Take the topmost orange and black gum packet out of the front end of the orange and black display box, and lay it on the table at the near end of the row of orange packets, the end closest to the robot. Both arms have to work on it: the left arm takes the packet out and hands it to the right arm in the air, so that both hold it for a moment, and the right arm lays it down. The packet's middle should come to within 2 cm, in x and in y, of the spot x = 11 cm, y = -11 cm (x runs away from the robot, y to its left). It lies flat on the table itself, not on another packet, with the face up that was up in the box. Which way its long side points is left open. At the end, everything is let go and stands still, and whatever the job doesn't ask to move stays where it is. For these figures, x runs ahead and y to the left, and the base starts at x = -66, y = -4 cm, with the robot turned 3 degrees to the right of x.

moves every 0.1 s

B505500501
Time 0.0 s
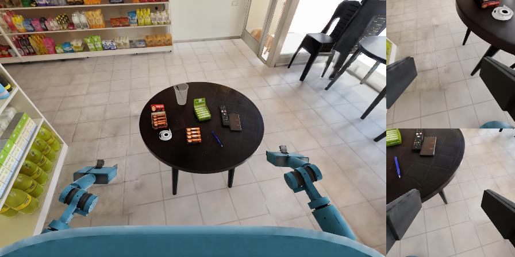C548 R607688386502568573600502496072e611647256 L398698373500567574600502498072e392650241 E500548

R498498502 B510500500
R498498502 B515500500
R498498501 B518500500
R499499501 B519500500
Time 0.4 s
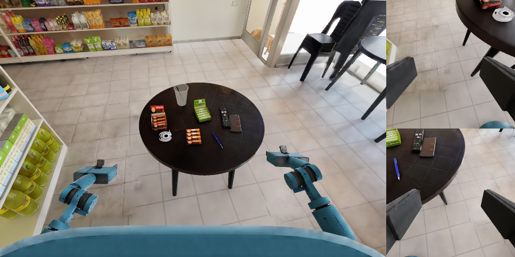C548 R607688386502568573600502496072e611647256 L398698373500567574600502498072e392650240 E500548

B519500500
B519500500
B519500500
B519500500
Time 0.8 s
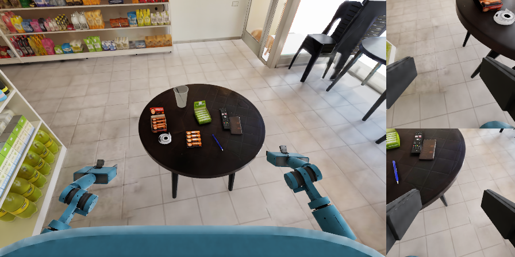C548 R607688386502568573600502496072e611647256 L398698373500567574600502498072e392650240 E500548

B519500500
B519500500
B519500500
B519500500
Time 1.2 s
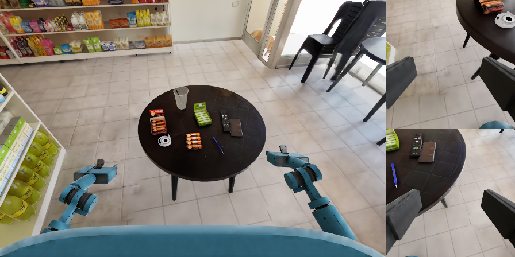C548 R607688386502568573600502496072e611647256 L398698373500567574600502498072e392650240 E500548

B519500500
B519500500
B519500500
B519500500
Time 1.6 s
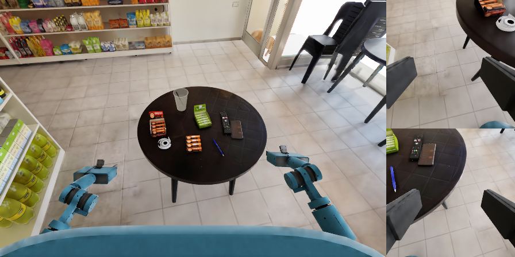C548 R607688386502568573600502496072e611647256 L398698373500567574600502498072e392650240 E500548

B519500500
B519500500
B519500500
B519500500
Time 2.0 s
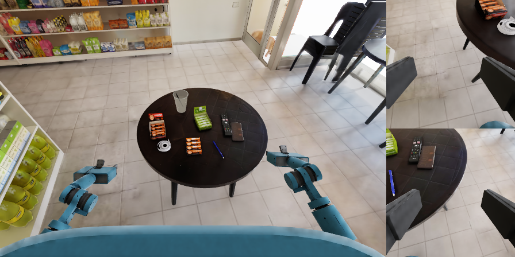C548 R607688386502568573600502496072e611647256 L398698373500567574600502498072e392650240 E500548

B519500500
B519500500
B519500500
B519500500
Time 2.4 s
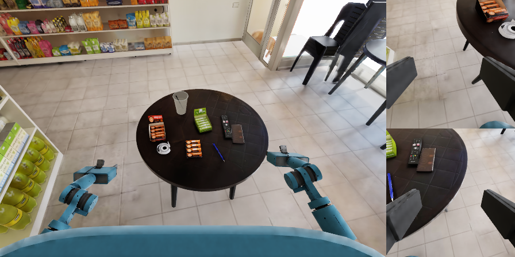C548 R607688386502568573600502496072e611647256 L398698373500567574600502498072e392650240 E500548

B519500500
B519500500
B519500500
B519500500
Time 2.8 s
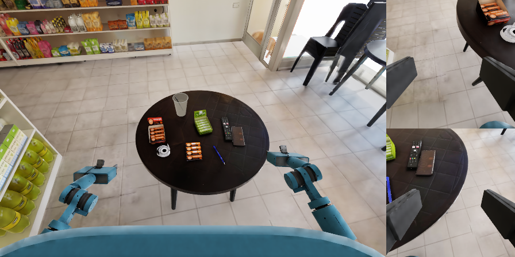C548 R607688386502568573600502496072e611647256 L398698373500567574600502498072e392650240 E500548

B519500500
B519500500
B519500500
B519500500
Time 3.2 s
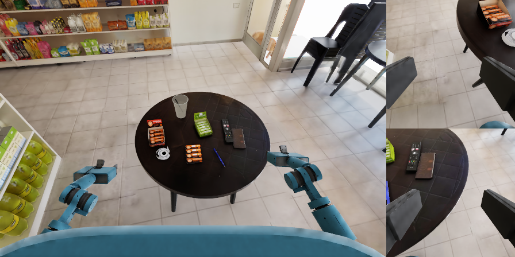C548 R607688386502568573600502496072e611647256 L398698373500567574600502498072e392650240 E500548

B519500500
B519500500
B519500500
B519500500
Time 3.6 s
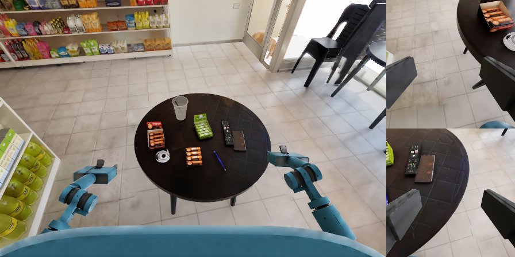C548 R607688386502568573600502496072e611647256 L398698373500567574600502498072e392650240 E500548

B519500500
B519500500
B519500500
B519500500
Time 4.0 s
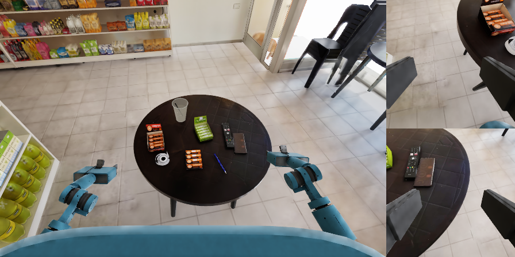C548 R607688386502568573600502496072e611647256 L398698373500567574600502498072e392650240 E500548

B519500500
B519500500
B519500500
B519500500
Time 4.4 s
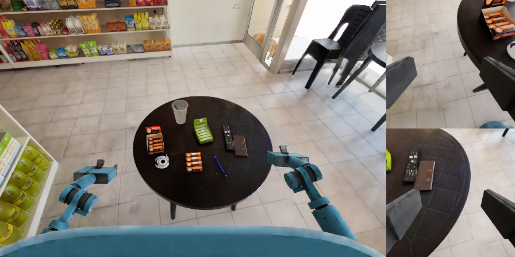C548 R607688386502568573600502496072e611647256 L398698373500567574600502498072e392650240 E500548

B520500500
B520500500
B520500500
B519500500
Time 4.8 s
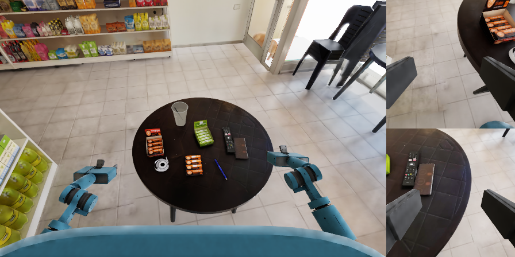C548 R607688386502568573600502496072e611647256 L398698373500567574600502498072e392650240 E500548

B519500500
B519500500
B519500500
B519500500
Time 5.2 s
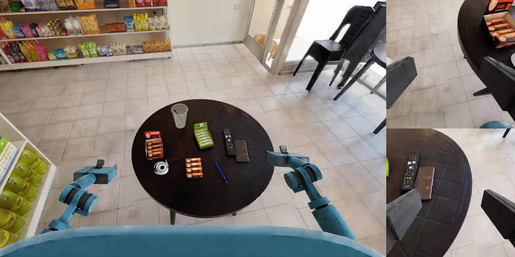C548 R607688386502568573600502496072e611647256 L398698373500567574600502498072e392650240 E500548

B519500500
B519500500
B519500500
B519500500
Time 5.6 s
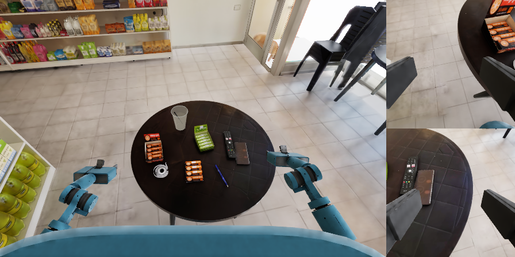C548 R607688386502568573600502496072e611647256 L398698373500567574600502498072e392650240 E500548

B519500500
B519500500
B519500500
B519500500
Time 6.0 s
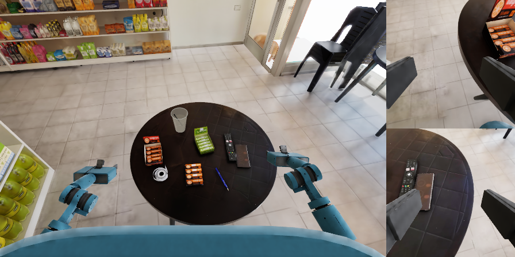C548 R607688386502568573600502496072e611647256 L398698373500567574600502498072e392650240 E500548

B519500500
B519500500
B519500500
B519500500
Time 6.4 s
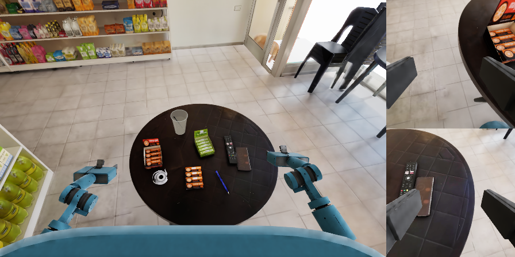C548 R607688386502568573600502496072e611647256 L398698373500567574600502498072e392650240 E500548

B519500500
B519500500
B519500500
B519500500
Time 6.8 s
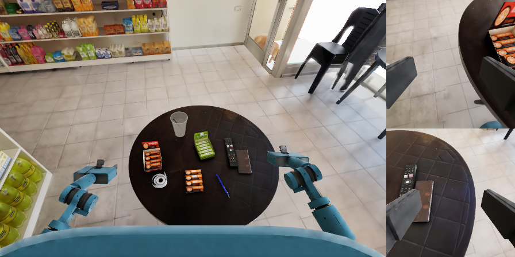C548 R607688386502568573600502496072e611647256 L398698373500567574600502498072e392650240 E500548

B519500500
B519500500
B519500500
B519500500
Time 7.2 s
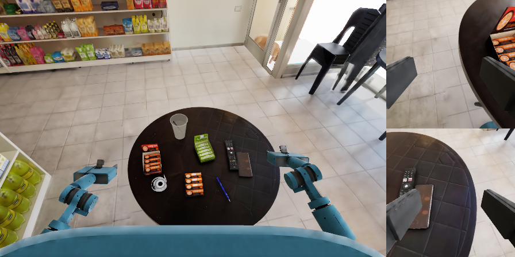C548 R607688386502568573600502496072e611647256 L398698373500567574600502498072e392650240 E500548

B519500500
B519500500
B519500500
B514500500
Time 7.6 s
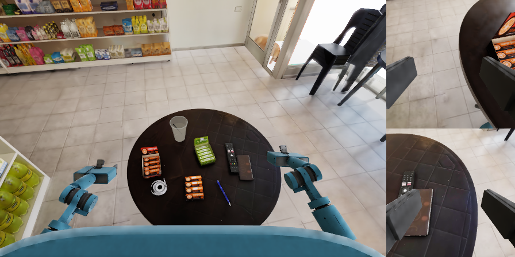C548 R607688386502568573600502496072e611647255 L398698373500567574600502498072e392650240 E500548

B509500500
hold
hold
hold
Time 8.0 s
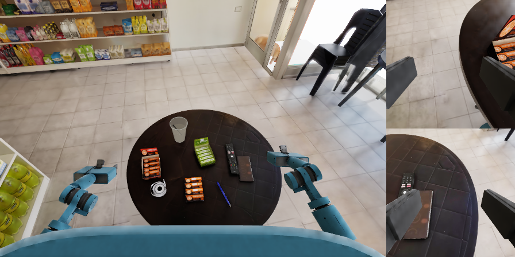C548 R607688386502568573600502496072e611647256 L398698373500567574600502498072e392650240 E500548

hold
L503501501499501500500e500500502
L510505504498504501500e499500508
L519508508496509502500e497499516
L527511511494513503500e496498525
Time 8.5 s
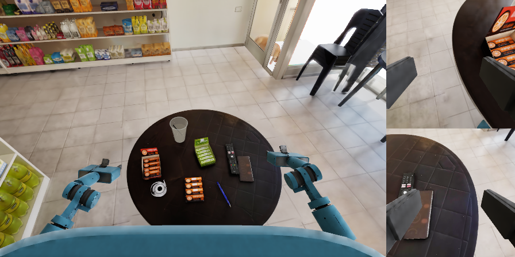C548 R607688386502568573600502496072e611647256 L404701375506570571599504488072e391650246 E500548

L533512513493516504500e495496532
L538514513492520505500e495494537
L540513512492523506500e494492541
L540510509492525506500e493489544
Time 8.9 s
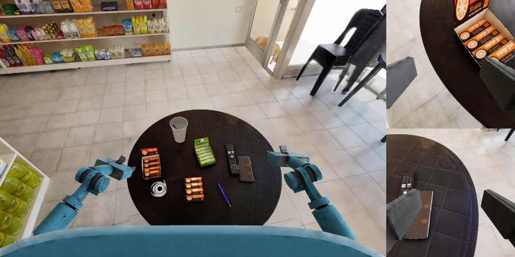C548 R607688386502568573600502496072e611647256 L421707379520579557590508457072e389647261 E500548

L537508506491526507500e493486546
L532506503491527507500e493483547
L527502501492528507500e493480546
L520499499493527506500e493478543
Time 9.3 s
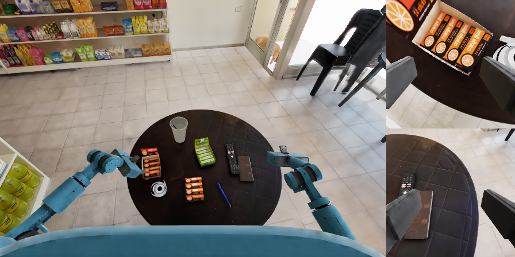C548 R607688386502568573600502496072e611647256 L434710378531589535563508423072e386639280 E500548

L515497497493526505500e494477540
L509494496494524505500e494476537
L504492496495521504500e495477532
L500492496495518503500e496479527
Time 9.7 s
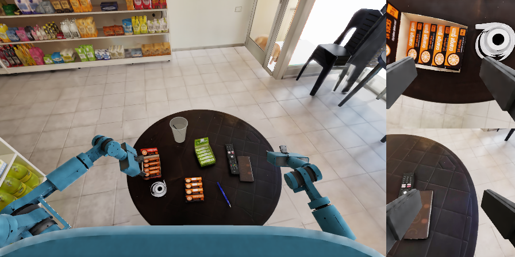C548 R607688386502568573600502496072e611647256 L438709376534593515532503405072e384630295 E500548

L499492497496514502500e497482522
L498493499497510501500e497486516
L498496499499506501500e498492509
L499498500e499497503
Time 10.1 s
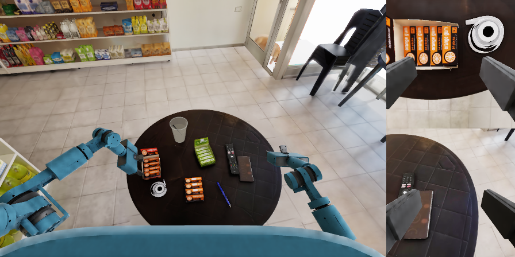C548 R607688386502568573600502496072e611647256 L437706375533594507520500402072e383625301 E500548

hold
hold
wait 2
L502505501e504499502
L506520504e513499505
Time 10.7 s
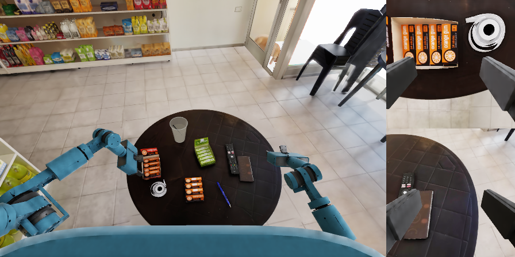C548 R607688386502568573600502496072e611647256 L437709375533594507519501402072e384625301 E500548

L509535504e523499507
L511540501e527498508
L509536498e525497507
L506524497e518498505
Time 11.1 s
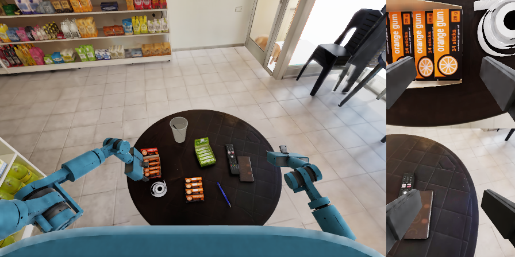C548 R607688386502568573600502496072e611647256 L441723376533594507518501402072e393625304 E500548

L503509498e509498503
hold
hold
hold
hold
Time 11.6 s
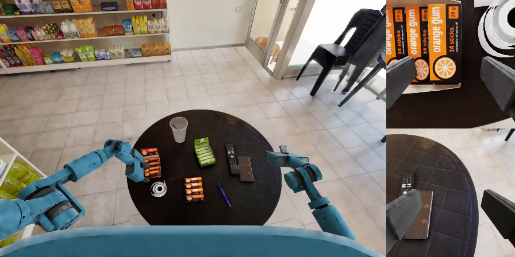C548 R607688386502568573600502496072e611647256 L441726375533594506518500402072e394625304 E500548

L500500501500500500460
L500500500500500500460
L500500500500500500466
L500500501500500500481
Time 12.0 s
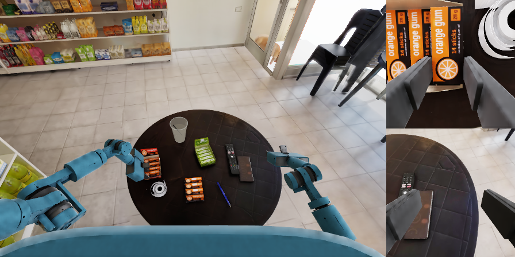C548 R607688386502568573600502496072e611647256 L442725375533594507519500402034e394624304 E500548

L500500500500500500492
L500500500500500500493
L500501500500500500493
hold
L498493499
L498486499
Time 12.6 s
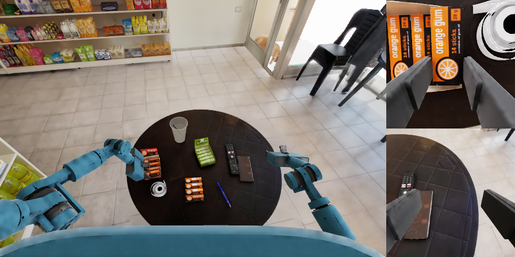C548 R607688386502568573600502496072e611647256 L442723375534594507519500402033e393625304 E500548

L497473500
L499462501
L499477501
L499495500
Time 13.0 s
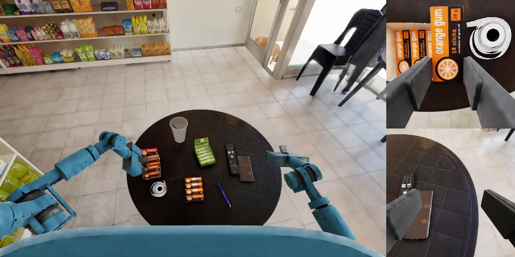C548 R607688386502568573600502496072e611647256 L441712375534594507519500402033e388625302 E500548

hold
hold
hold
L516501491499502500490e508503498
L553498468498506501490e524513490
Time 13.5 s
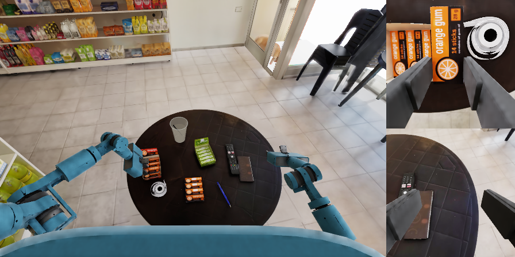C548 R607688386502568573600502496072e611647256 L446713372533594505517500401033e391627300 E500548

L593490444498509501490e542522480
L609478433500509500490e551524474
L598470439502506498490e547520473
L564475459502503497490e532512481
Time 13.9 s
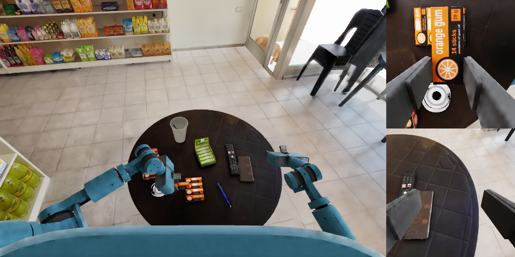C548 R607688386502568573600502496072e611647256 L486703348533594503507500400033e408635292 E500548

L526489483e513504492
L505498497
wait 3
R498501500e499500500
R493503499499501503500e498500502
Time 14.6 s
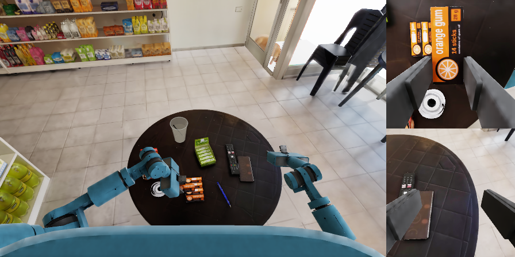C548 R606688386502568573600502496072e610647256 L490702345534594503506501400033e411636290 E500548

R485505499497503507500e497500504
R478507500496505510500e495499507
R471509499495505513500e492499508
R465511498494506515500e491499509
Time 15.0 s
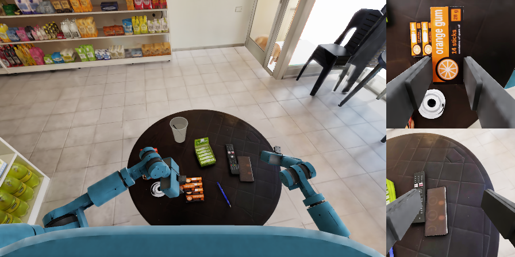C548 R596692385495573568597519487072e608647259 L490702345534594503506501400033e411636290 E500548

R459511497493508516500e489498511
R454511495491509517500e488498512
R451511493489510519500e487497514
R448510492488510519500e486496515
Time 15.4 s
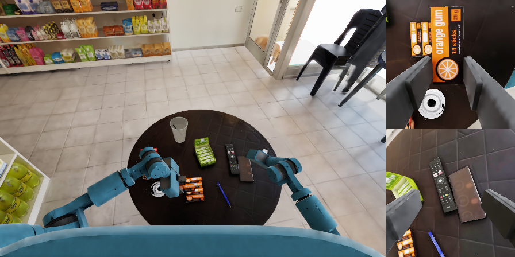C548 R577697382484579558586541468072e603646264 L490702345534594503506501400033e411636290 E500548

R446509489487511518500e485496515
R444507487486512518500e485495515
R444506484484512517500e484494516
R445505482483513516500e483493516
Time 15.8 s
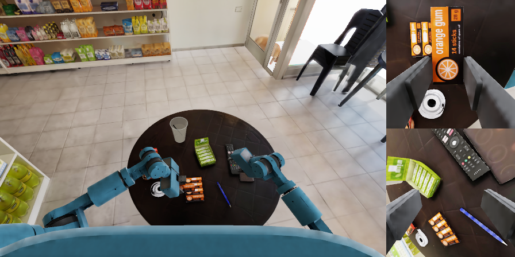C548 R553701376471585544564551442072e597644271 L490702345534594503506501400033e411636290 E500548

R446502481483513514500e483493516
R449501478482512512500e484492516
R451499477482513511500e484492515
R454498476482513509500e484492514
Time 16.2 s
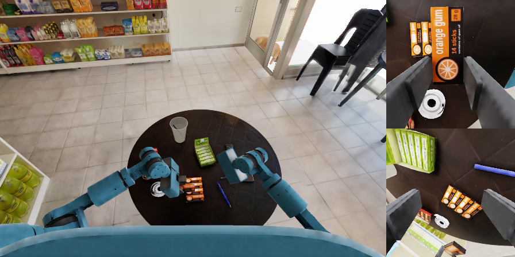C548 R531701366462589526540541418072e590641277 L490702345534594503506501400033e411636290 E500548

R459497476482512507500e484491514
R463496477483511506500e485491513
R466495477484510504500e486492512
R470495478485510503500e487492511
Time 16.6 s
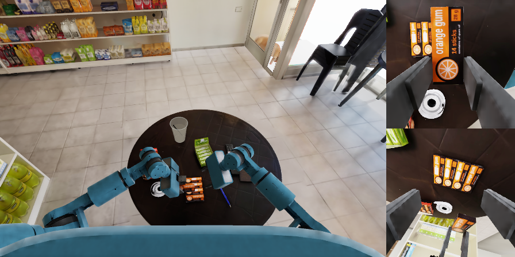C548 R516700356458590510521520404072e584637282 L490702345534594503506501400033e411636290 E500548

R475495480487509502500e488493509
R480496482488507500500e490493508
R483496485490506500500e491494508
R487496489492505500500e493495505
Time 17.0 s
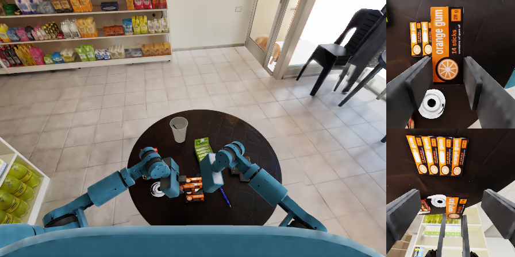C548 R508698349458591500511505401072e580635285 L490702345534594503506501400033e411636290 E500548

R491497491494504500500e495497503
R494498495497502500500e498499501
R498499498e499500500
hold
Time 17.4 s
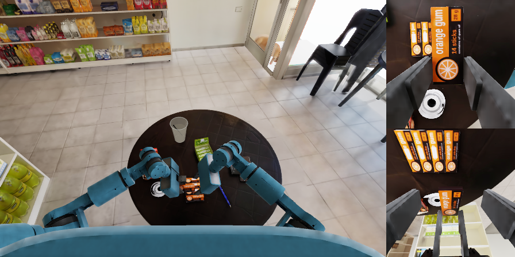C548 R506697346458591497508500400072e579634286 L490702345534594503506501400033e411636290 E500548

hold
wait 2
R493505500e499498502
R483514499e498494508
R483515499e498493509
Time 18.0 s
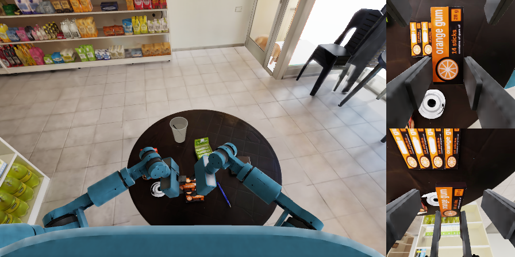C548 R501701346458591496507500400072e578632288 L490702345534594503506501400033e411636290 E500548

R494508500e499496505
hold
hold
hold
hold
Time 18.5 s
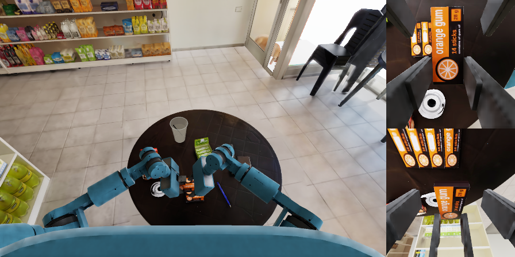C548 R500702346458591496508500400072e578632289 L490702345534594503506501400033e411636290 E500548

R500500500500499500460
R500500500500499500460
R500500500500500500466
R500500500500500500482
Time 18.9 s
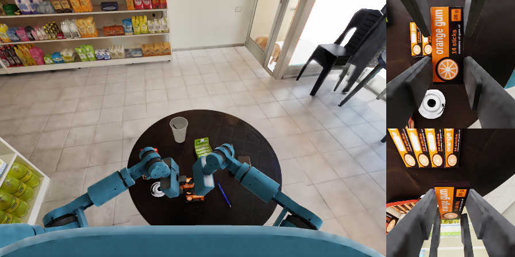C548 R500702346458591496508500400034e578631289 L490702345534594503506501400033e411636290 E500548

R500500500500500500492
R500500500500500500493
R500500500500500500493
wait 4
L500500500500500500514
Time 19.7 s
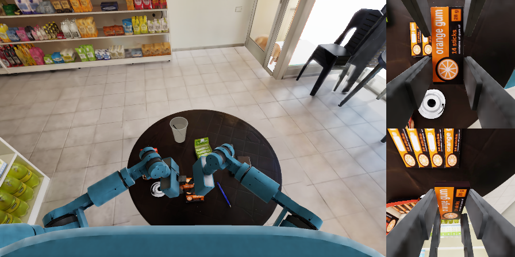C548 R500702346458591496508500400033e578631289 L490702345534594503506501400036e411636290 E500548

L500500500500500500511
L500500500500500500505
hold
hold
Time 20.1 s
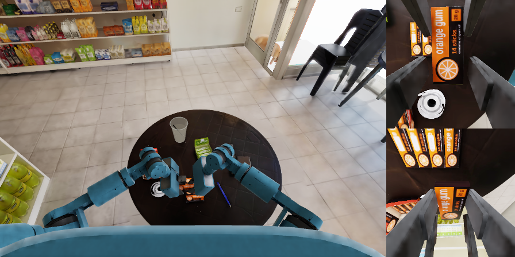C548 R500702346458591496508500400033e578631289 L490702345534594503506501400044e410636290 E500548

hold
L493490499500500500515
L486480499500500500515
L474469499500500500518
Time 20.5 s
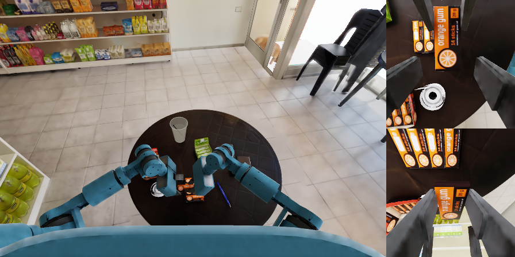C548 R500702346458591496508500400033e578631289 L485696344534594503506500400063e407636290 E500548

L466461498500500500513
L478477500500500500505
L494495501
hold
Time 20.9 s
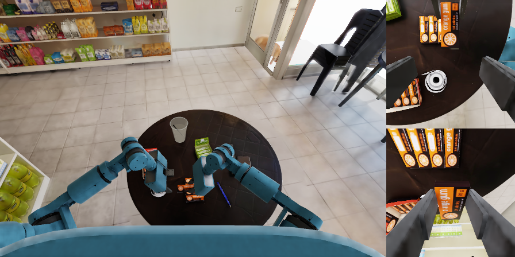C548 R500702346458591496508500400033e579632288 L477688345534594503507500400071e401636291 E500548

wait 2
R515526490e511511487
R544574466e531529462
R554584456e536530455
R532545473e518515476
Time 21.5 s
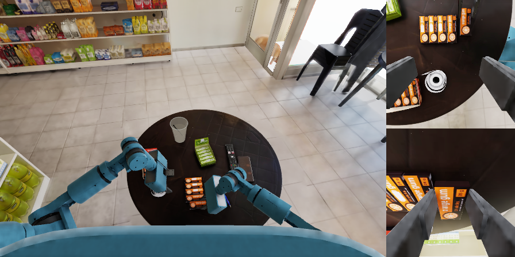C548 R515726334459591496508499400033e588640277 L477688345534594503507500400071e401636291 E500548

R508510493
hold
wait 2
R499504500e498499501
R497510501e494498503
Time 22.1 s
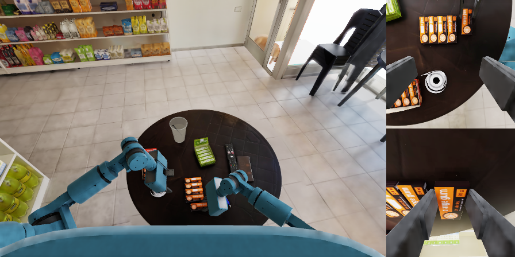C548 R516728334458591496508500400033e588641276 L477688345534594503507500400071e401636291 E500548

R498512501e494498503
R499506500e496499501
hold
hold
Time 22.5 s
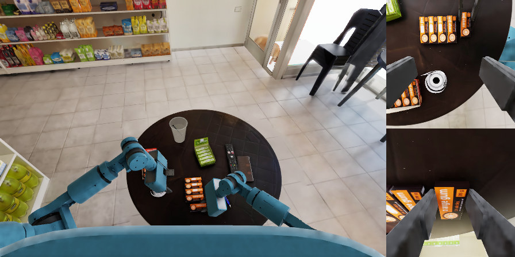C548 R515730334458591496508500400033e586640276 L477688345534594503507500400071e401636291 E500548

hold
hold
R500500500500500500514
R500500500500500500509
hold
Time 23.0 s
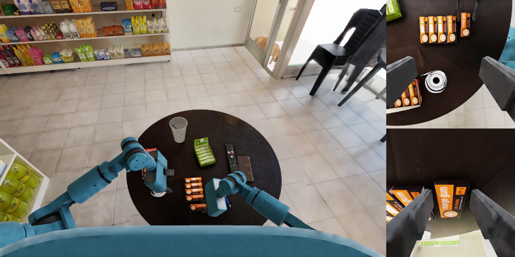C548 R515730334458591496508500400043e586640276 L477688345534594503507500400071e401636291 E500548

hold
hold
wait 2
R500487500
R500475500
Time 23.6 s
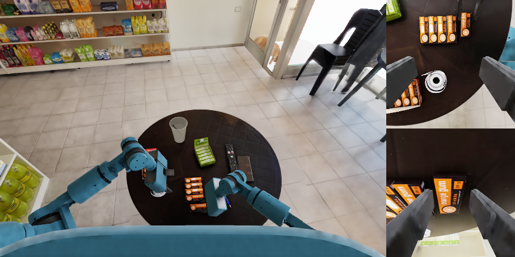C548 R515728334458591496508499400042e587640276 L477688345534594503507500400071e401636291 E500548

R509461501500500500517
R518451502500500500517
R513471503501500500507e520500503
R504494502e509499503
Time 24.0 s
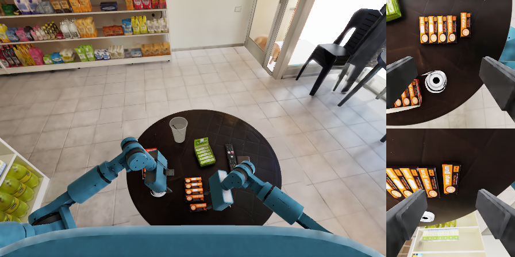C548 R519712335458591496508500400059e594641276 L477688345534594503507500400071e401636291 E500548

hold
hold
hold
hold
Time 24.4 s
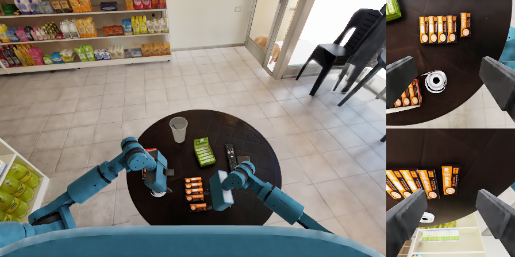C548 R519713334458591496508500400059e595641276 L477688345534594503507500400071e401636291 E500548

hold
hold
hold
hold
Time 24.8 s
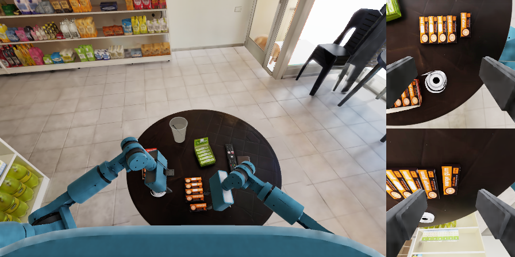C548 R519713334458591496508500400059e595641276 L477688345534594503507500400071e401636291 E500548

hold
hold
hold
hold
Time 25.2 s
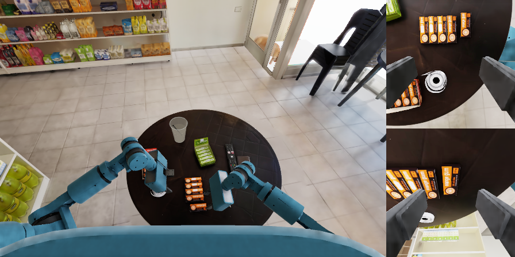C548 R519713334458591496508500400059e595641276 L477688345534594503507500400071e401636291 E500548

done
